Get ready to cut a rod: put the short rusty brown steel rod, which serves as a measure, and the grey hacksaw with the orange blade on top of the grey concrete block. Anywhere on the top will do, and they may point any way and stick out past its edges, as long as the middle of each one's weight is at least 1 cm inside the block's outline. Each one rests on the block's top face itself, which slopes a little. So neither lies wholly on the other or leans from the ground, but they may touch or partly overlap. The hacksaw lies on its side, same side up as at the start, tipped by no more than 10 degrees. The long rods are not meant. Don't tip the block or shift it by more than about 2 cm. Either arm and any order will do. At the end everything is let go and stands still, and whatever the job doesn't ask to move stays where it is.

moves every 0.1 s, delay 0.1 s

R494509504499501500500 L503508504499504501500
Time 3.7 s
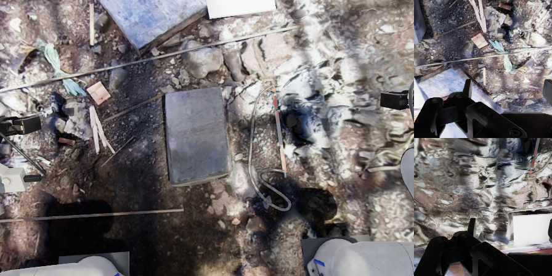C572 R607680332497587549400500494088e600638181 L402681316496588548400499493087e427638168

R488518507497501500500 L506516508497508502500
R480529512495502500500 L509526514496512502500
R474535516494502500500 L513532519495516503500
R472536518494502501500 L513533521495517502500
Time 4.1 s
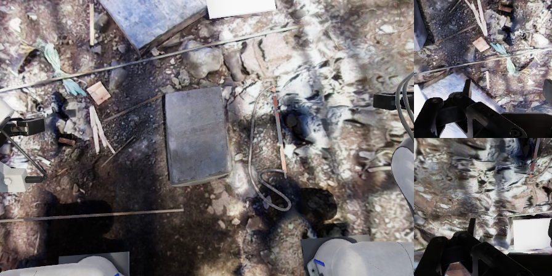C572 R604685333498589546400500495088e600636183 L403685317497589546400497499087e426636170

R471537519494503501500 L514534522495517503500
R471537519494503502500 L513535523495517503500
R472536518495503501500 L512533522495517504500
R472536518495503501500 L512534522495517504500
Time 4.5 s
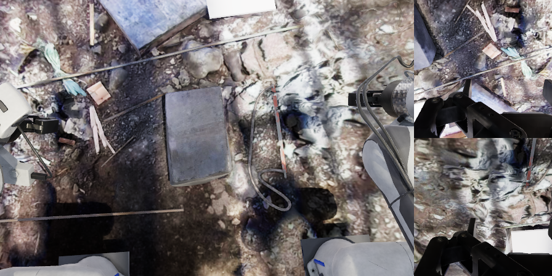C572 R596697337499591541400500496088e600628191 L407695322502591541401496516087e420629177

R472537518494503501500 L511534522495518504500
R473536518494503502500 L511532521495517504500
R472537517494503502500 L511532522495518504500
R471537517494503502500 L511532524495518504500
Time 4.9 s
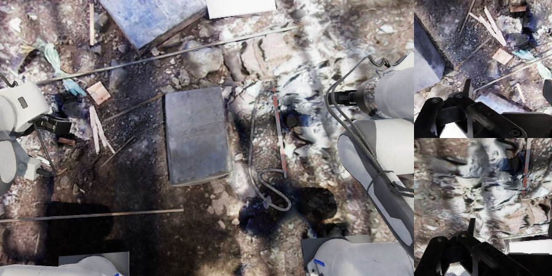C572 R589708341500594535400500499088e598621202 L411705327506594535405494532087e415623187

R471534517494503501500 L509529524495517504500
R470534514494503501500 L510531526494517504500
R469535513494503501500 L510533527494518505500
R471533510494503502500 L510531526495517505500
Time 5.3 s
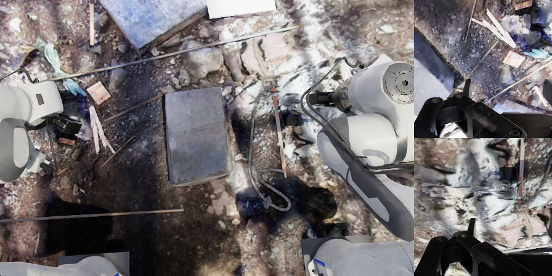C572 R581719343501596530400501501088e597615214 L414715332509595529412494548087e412617200

R470535507495503502500 L511534528495517504500
R469536504495503502500 L512536529495517504500
R471533502496503502500 L512534528495515503500
R470534497496502502500 L513537529495514503500
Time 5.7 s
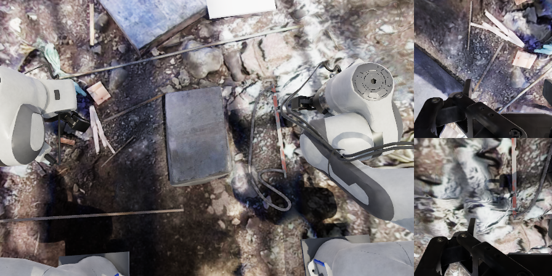C572 R574730343501597524400500502088e594612226 L417725337509597522422493562087e412613215

R470534494496502501500 L514538530495514503500
R471533492497502501500 L514538530496513503500
R472534490497503501500 L514540531496513503500
R473535488497503501500 L514541531496512503500
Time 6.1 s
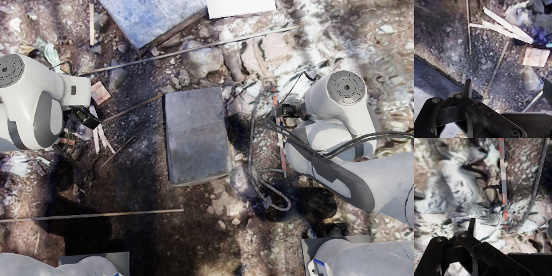C572 R566740341501598520400500504088e592611235 L421735343509598516431495572087e415611232

R475536486497502501500 L514542532496512503500
R476538486497502500500 L514543532496513503500
R478539485497502500500 L513544532496513503500
R479539486498502500500 L513544531496513503500
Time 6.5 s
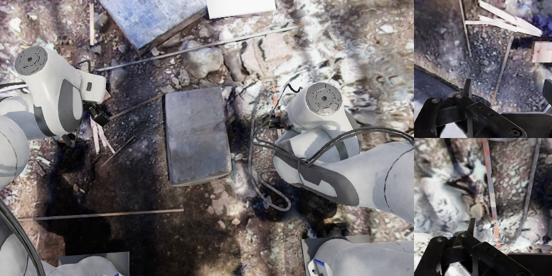C572 R558751336500599516400500505088e590611244 L425747349509599510440497580087e422613249

R482540487498502500479 L513546530497511503481
R483541488498502500479 L514547528498510503481
R485540489498502501482 L513546526499508502483
R488529493499502502491 L509534521499506501493
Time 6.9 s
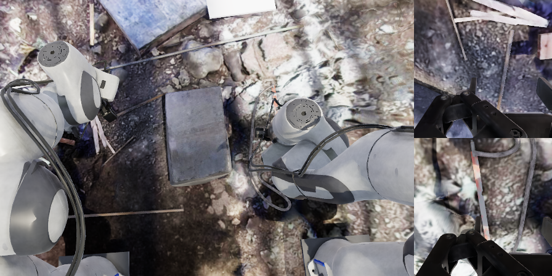C572 R553762330502599514400501505071e588612256 L429760356507600505449499586072e431618264

R488525497499502502488 L506529518500504500486
R489521500499502502488 L504524517500504500486
R490519501500502501490 L504521515500503500488
R492517501 L505519513
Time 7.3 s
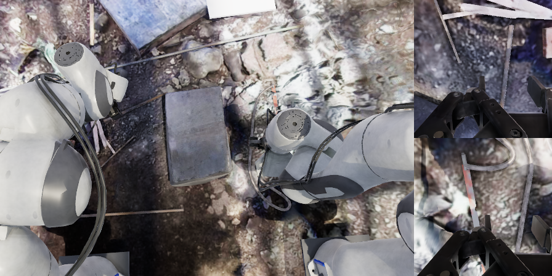C572 R550770327501599513400501506054e589614267 L430770359506600503453500588055e435624273

R492515500 L505516512500502499500
R492512500500501501494 L505513511501502499494
R492510501500501501494 L504511510501502499494
R493508502 L504510509501502499495
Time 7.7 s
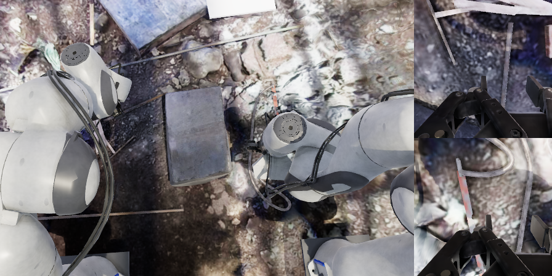C572 R549775326501599512400500507050e589617273 L431774361505600503455500589050e437627277

R494508502 L504509509
R494508501 L504509509
R495506502 L503507508501502499500
R496503502 L503505507
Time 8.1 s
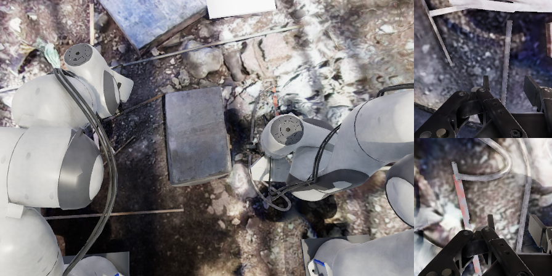C572 R548777325501599511400500507048e589618276 L432777362505600502456500590047e437629280

R496501504 L503502506
R497499504 L503501505
R498499504 L502500505
R498499503 L502500505
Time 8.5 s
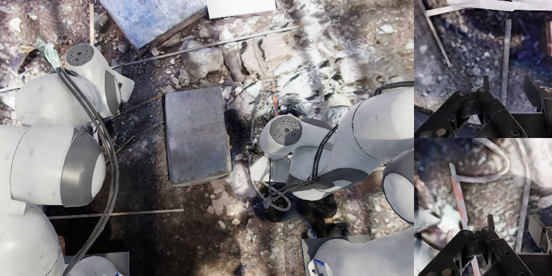C572 R547778325501599511400500507048e588619278 L432778363504600502457500590047e438630280

R498499503 L502500505
R498499503 L502500504
R498499503 L502500504
R498499503 L502500503
R498499503 L502500503
R498499503 L502500503
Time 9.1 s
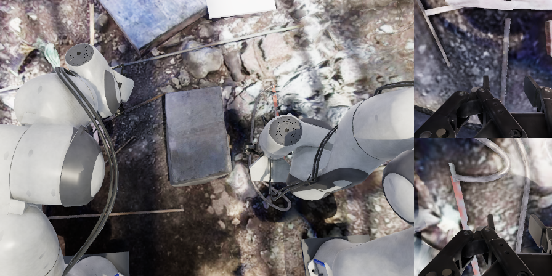C572 R547778325501599512400500507048e588619278 L432778363505600503457500590047e437630281

R499499502 L501500503
hold
hold
hold
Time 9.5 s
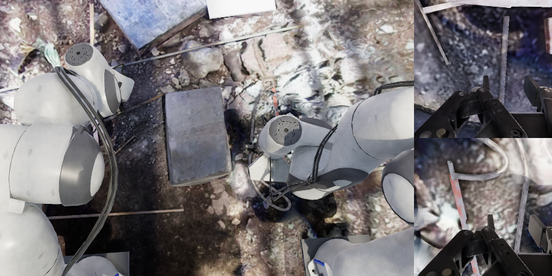C572 R547778325501599512400500507048e588619278 L432778364506600503457500590047e437630281

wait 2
R496506503499501501495 L505504502500500500495
R492512505499501501495 L509508505500500500495
R485523509499501503488 L517516509499500500487
R479533512499501504492 L522523513499500500492
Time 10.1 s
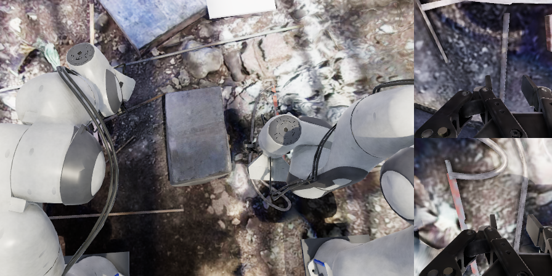C572 R546779326500599512400499508042e587620280 L434779364506600503458500591041e438631282

R479537513498502504489 L521526514499499500489
R480538512498502503500 L519527513
R485533510 L511524510
R490528508 L505521507
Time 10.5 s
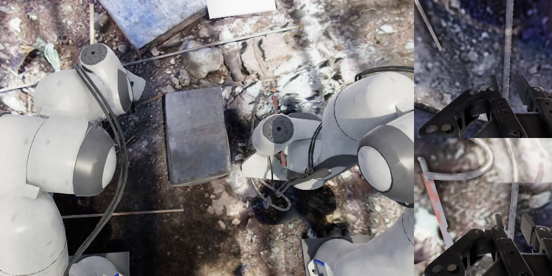C572 R541788329497599512401496509029e583627289 L440786367507600502459501591029e440636286

R494520505 L501515505
R497514504 L500511503
R497509503 L500507502
R498507503 L501505502
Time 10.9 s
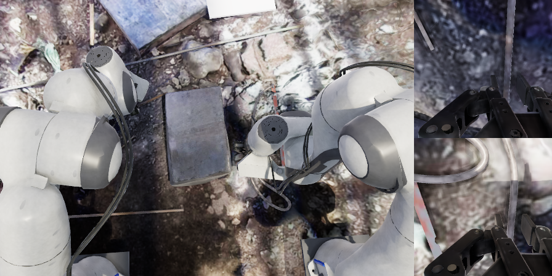C572 R539794330497599511401496510029e579632294 L441791368506600502459501591029e441640290

R498506502 L501505501
R498506502 L501505501
R498507501 L501505501
R498508501 L501506501
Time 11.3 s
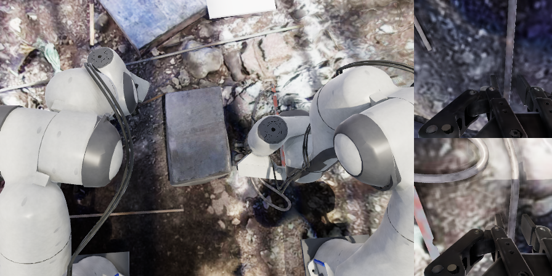C572 R539795331496599511401495510029e578633295 L441792369506600502458501591029e441641291

R498510501 L501506501
R498511501 L500506501
R498513501 L500507500
R498514502 L500508500
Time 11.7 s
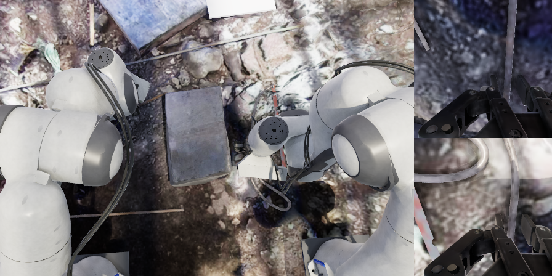C572 R539795331496599512401495510029e577633295 L441793369507600502458501591029e441642291

R498515502 L500509500
R498516502 L500511499
R498516502499500499471 L500511499500499500470
R498516502499500499471 L500511499500500501470
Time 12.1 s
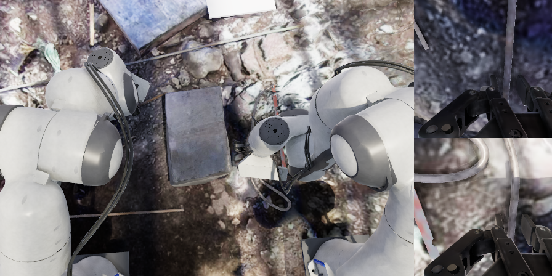C572 R539795331495599512401494509028e577633295 L441793369507600503458500591028e441642291

R499516502498501499473 L501511498499500501473
R504515500498501498483e498511510 L501508496499500501482e502505503
R504515500498501498490 L500508496499500501491
R504515500498501498490 L500508496499500501491
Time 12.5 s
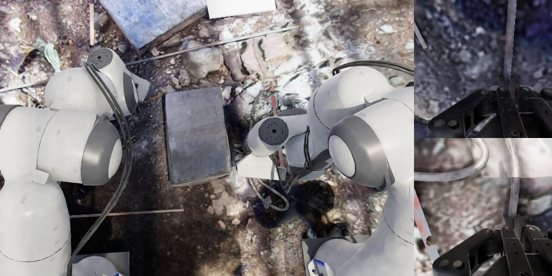C572 R538795331494599512401493509010e577633295 L441793370507600503457500590009e441642291

R504515500498501498490 L500508496499500501491
R504515500498501498490 L500508496
R504515500498501498490 L500508496
R504515500498501498490 L500508496
R504515500498501498490 L500508496
R505497498498501498490 L499492496
R506479496498501498490 L498476495
R506462495 L498461495
R508445493 L497446494
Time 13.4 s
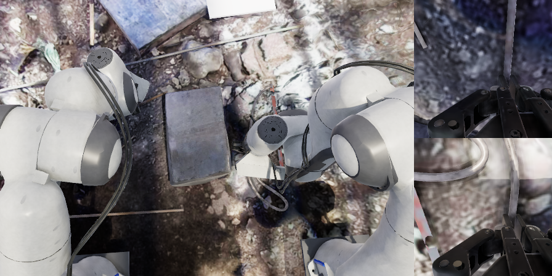C572 R537794331494599511401493510010e579632294 L441792370507600504457500590009e440641291

R512429494 L497434491
R517420493502498496490 L498427487
R521416492502498495490 L498425483
R524418490502498494490 L498426481497499501491
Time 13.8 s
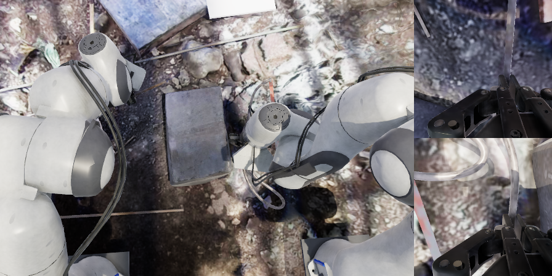C572 R533778331491599509401489512010e587623284 L440777373507600505458499591008e439634284

R518424493502498493490e480464383 L498429476497499501491
R510427496502497493490e477475391 L497432472497499502491
R498435502503497494490e480484415 L497441465498499502491
R487443507503497495490 L498449460498499502491
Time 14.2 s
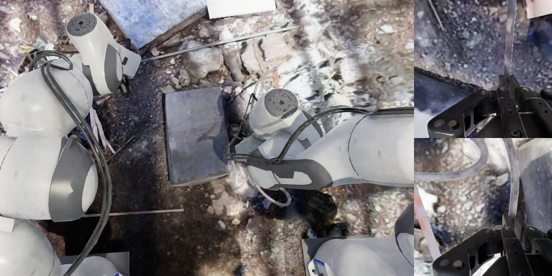C572 R533759332492599509401491512010e586614262 L440758373507600504459499591008e436625274

R484458507502498496490 L499461459498498501491
R484470507500498497490 L499469461498498501491
R491482503 L498480469498498501491
R497489500 L497487475498499501491
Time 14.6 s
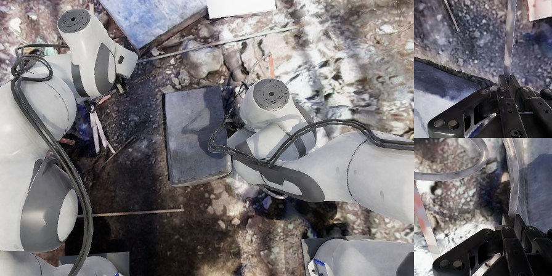C572 R528748335494599513401493509010e584612251 L441748367508600505458499591008e432619264

R500493498 L497492480497499502491
R502494497 L497494483497499502491
R501494497 L497494485498499502491
R501494497 L498494486498499502491
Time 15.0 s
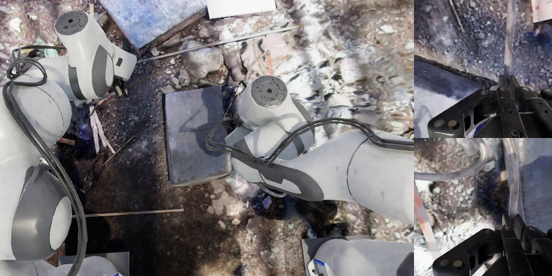C572 R527747335494599512401493509010e584612251 L441746364508600504458500591008e431617262

R501494498 L497494486498499502491
R501494498 L497494486498499502491
R501494498 L497494486498499502491
R501494498 L497494486498499502491
R501494498 L497494486498499502491
R501494498 L499494488
R502495499 L500494491
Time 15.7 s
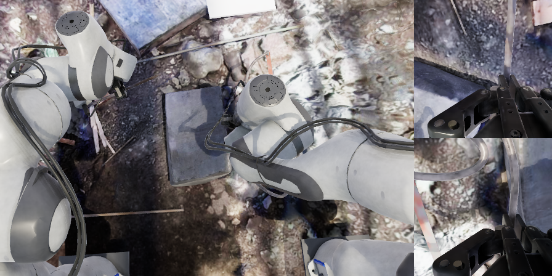C572 R527747334495599511401494509010e584612251 L441746363507600503458500591008e431617261

R503496500 L500496495
R504497500 L499498497
R504497500
R504497500
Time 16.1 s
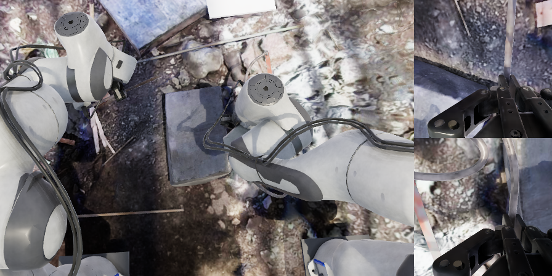C572 R526746334496599511401495509010e584612250 L441745361507600502458501591008e431616259

R504497500
R504497500
R504497501
R504498501
R503499500
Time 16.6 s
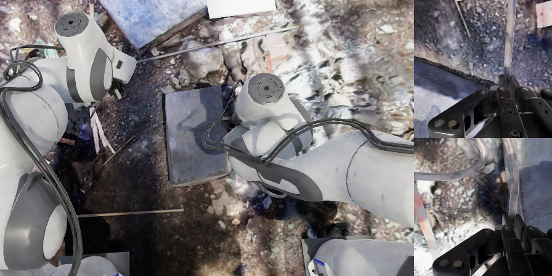C572 R527746334496599511401495510010e584612250 L440745361506600502458501591008e430616259

R503499500
R502500499
R502500499
R495501500500504499490
R487503500499509499490
R474505502499516498490
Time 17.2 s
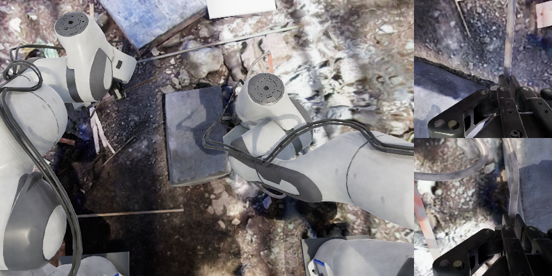C572 R527745334496599511401495512010e584612250 L440745361506600502458501591008e430616259

R463508503498521498490
R455511505497524499490
R451514506496526500490
R449516507495527501490
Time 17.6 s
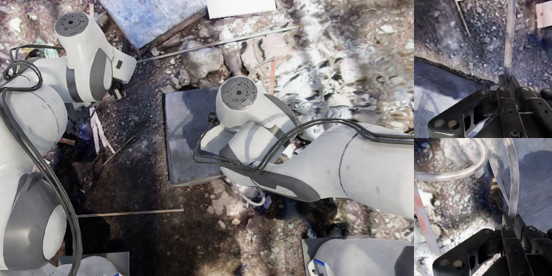C572 R518745333503599512405499532010e583613256 L440745361506600502458501591008e430616259

R446517506494527501490
R445519504494527500490
R446520504494527499490
R454528504495522499490
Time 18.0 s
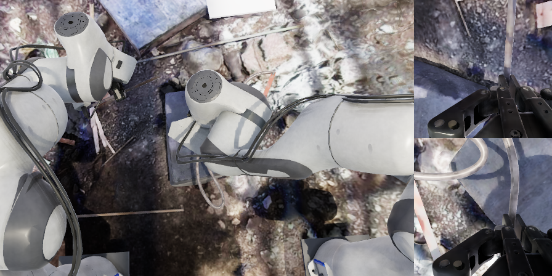C572 R505746334506599509418500558010e583617271 L440745361506600502458501591008e430616259

R462535503496518499490
R476545502496511499490
R486551501497506499490
R492548500497502499490
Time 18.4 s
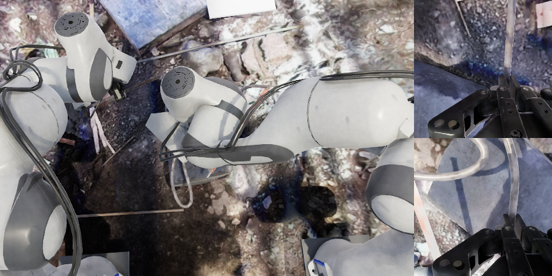C572 R495752335508600505431502572010e578623282 L440745361506600502458501591008e430616259

R494543500
R493534499
R492528499
R491524498
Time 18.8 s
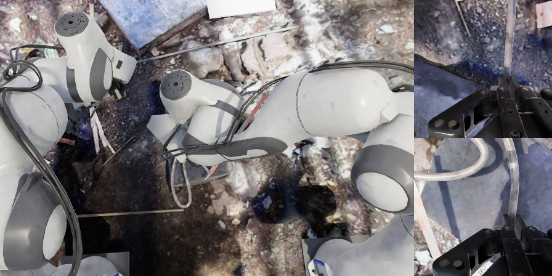C572 R496760335510599503432505573010e576628288 L440745361506600502458501591008e430616259

R492522497
R492521496
R493521496
R493519496500498502520
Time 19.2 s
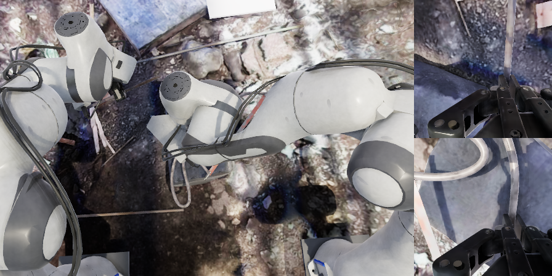C572 R495762336510599503432505573010e576629289 L440745361506600502458501591008e430616259

R493518496500498502520
R493517496500498502520
R495517495500498501511
R496508493
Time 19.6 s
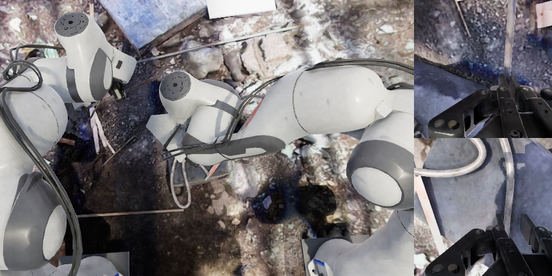C572 R495762336509600503432504573029e576629289 L440745361506600502458501591008e430616259

R497497493
R501482493
R507469493
R511468491
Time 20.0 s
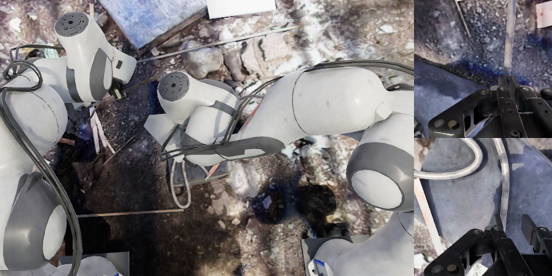C572 R493760337508600504432503573030e576628288 L440745361506600502458501591008e430616259

R525468490498498499512 L508501497500499500491
R536473487498498499512 L516502494500498500491
R544477486498498499510 L522503492
R550478485498498499512 L531504489501497499491
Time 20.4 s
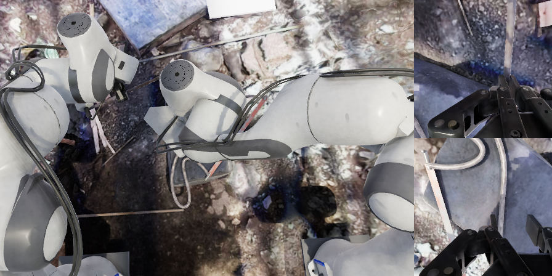C572 R496748337507600504432502574042e579622280 L443745360506600502457501590008e431616259

R552478484499498498512 L537505486502496499491
R552477484499498498511 L542506485503495498491
R541485486 L531504489503496499491
R541484486500498498511 L531504489502496499491
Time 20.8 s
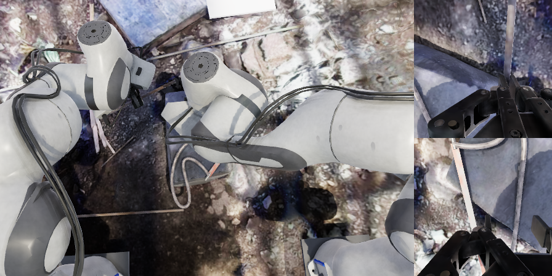C572 R507740336507600503432503574054e583616268 L453747356507600502454502589008e433616258

R543483486500498498511 L532504489502496498491
R547480487499498499509 L538505488503495498491
R539485490 L530504492503496498491
R541483491500498499511 L532505490503496498491
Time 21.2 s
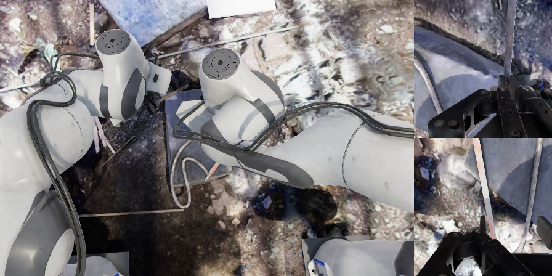C572 R517734334507600503432503573065e583613255 L463748352507600502451502587008e434616256

R543482490500498499511 L534505490502496498491
R547479489499499499508 L539506488502495498491
R538484491e505499462 L531504491502496498491
R537484490500499499508e507500464 L533508491502495498491
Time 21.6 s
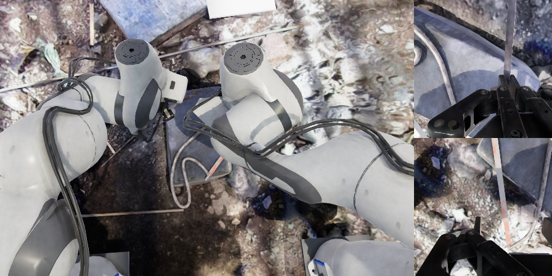C572 R527727334508600503432503573076e584611242 L473749348508600503448501585008e436616256

R535484488499498500508 L534512491502495498491
R531488488498498500506 L531513493502495498491
R529489488 L526523495502496498491
R526490488 L520532499502497499491
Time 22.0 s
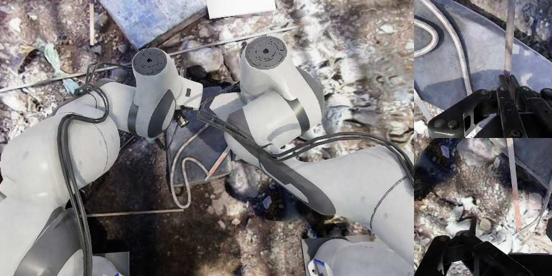C572 R536721333509599504432503574084e586612234 L482750344508600504445501584008e439616255

R518496489 L512538503
R512500490 L508540505
R507505491 L506535506
R504507491498498501500 L505529507
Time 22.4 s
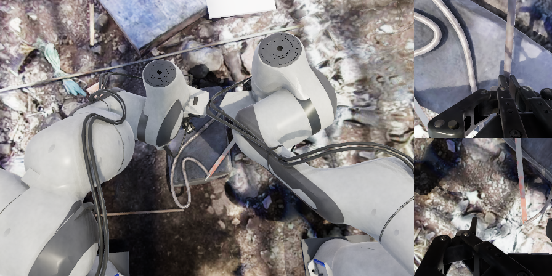C572 R540718333510599505432503574083e586612229 L485758343508600505444500583008e443618258

R504508492498498501500 L505521508
R503507493498498501500 L505516508
R503507494498498502500 L505513509
R503507494498498502500 L505512509
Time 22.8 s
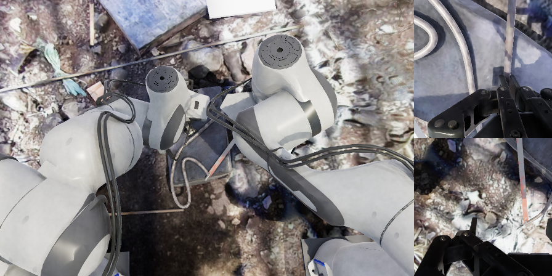C572 R541718332510599505432503573083e587612228 L485763342507600505443500582008e446620261

R503507494498498501500 L505512509
R503507494 L504512509
R503507494 L504511509501501498521
R503507494 L504509509501500498521
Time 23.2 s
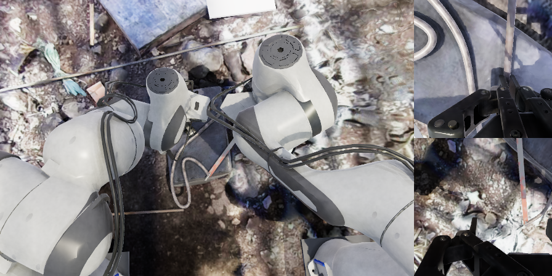C572 R541718332510599505432503573083e587612228 L485765342507600505443500582008e446620262

R504507495 L504508509501500498521
R503506495 L504507509501500498519
R502504497 L504497509501500498510
R501502498 L504488509
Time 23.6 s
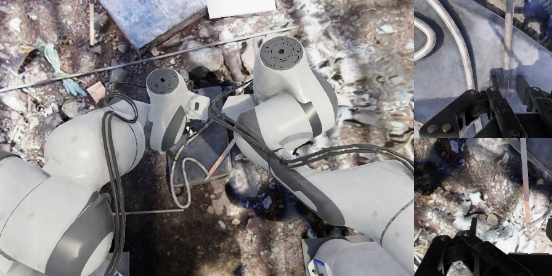C572 R541719331510599503431504573083e587612228 L485765342507600505443500582029e446620262

R500501499 L502473508
L499461505
L497461503
L491457499499500499519
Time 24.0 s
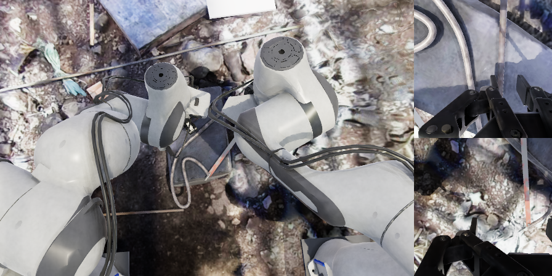C572 R541719331510599503431504572083e587612228 L486758344508599507443499582030e443619259

L487457496499500499519
L484461494499500500517
L480460492499499500527
L478460490500499500519
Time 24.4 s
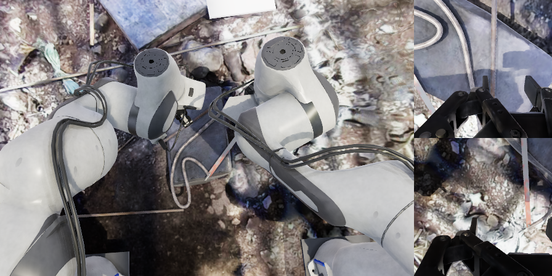C572 R541719331509600503431504572083e587612228 L483746344509599506444500583049e436615252

L478462490500499499518
L482472492500499499509
L484476493500499499514
L485481495500500500513
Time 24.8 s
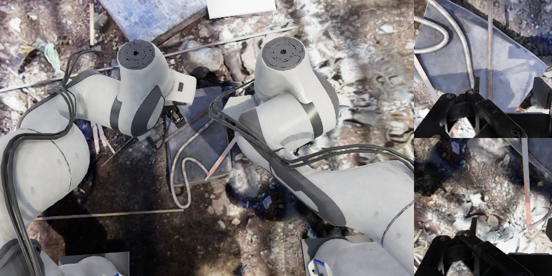C572 R542719330509600503431504572083e587612228 L478735342510599506443500582068e428612244

L486483496500500500511
L487484497
L489486498
L490489499500499501507
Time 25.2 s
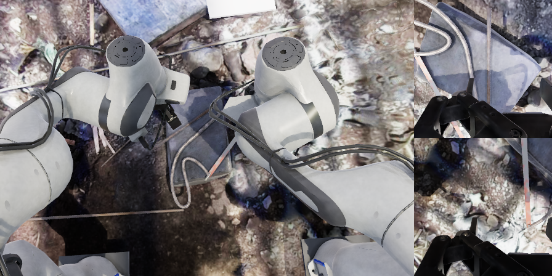C572 R541719331509600503431504572083e587612228 L475729340510599506444500583081e424611240

L491491499500499501507
L492492500500499501505
L492492500
L492492500
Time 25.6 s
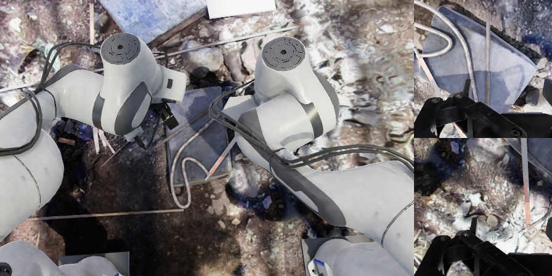C572 R541719331509600503431504572083e587612228 L474726339509599506444500583087e422611237

L493494501
L495496501
L496499502
L497500502
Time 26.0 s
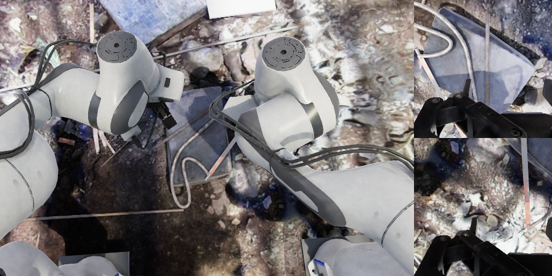C572 R541719331509600503431504572083e587612228 L473724339509599506443500582087e421611236

L497501502
L497501502
L497501502
L497501502
L497501502
L498500502
L500500501
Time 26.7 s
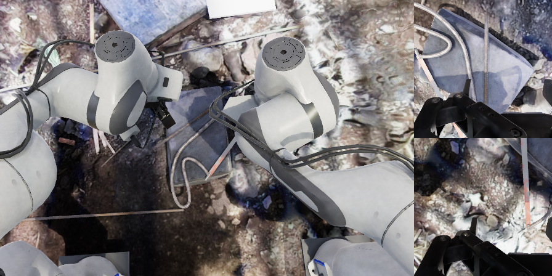C572 R541719331509600503431504572083e587612228 L472724339509599506443500582087e421611236

hold
hold
hold
hold
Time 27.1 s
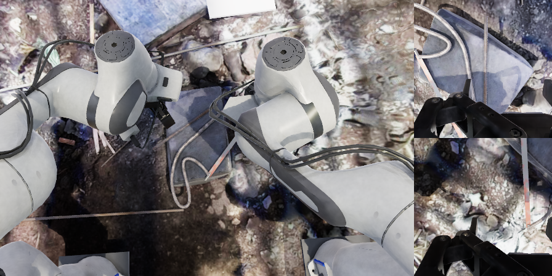C572 R541719331509600503431504572083e587612228 L471724339509599506443500582087e421611236

hold
hold
hold
hold
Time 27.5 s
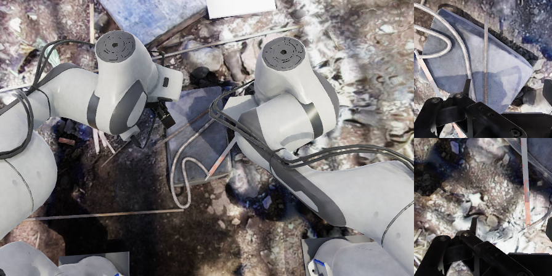C572 R541719331509600503431504572083e587612228 L472724339509599506443500582087e421610236

hold
hold
hold
hold
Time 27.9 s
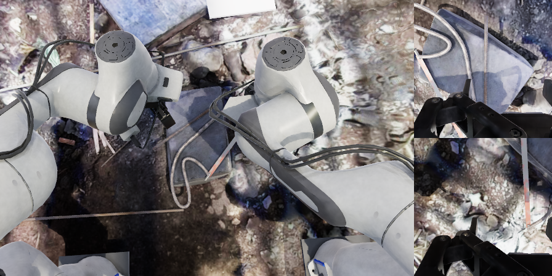C572 R541719331509600503431504572083e587612228 L472724339509599506443500582087e421610236

hold
hold
hold
hold
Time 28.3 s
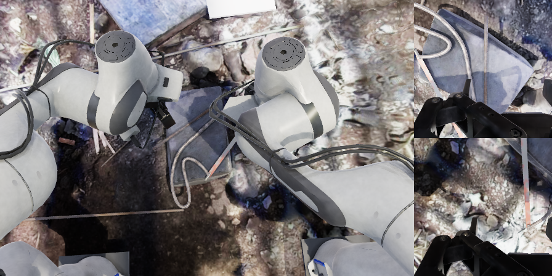C572 R541719331509600503431504572083e587612228 L472724339509599506443500582087e421610236

done
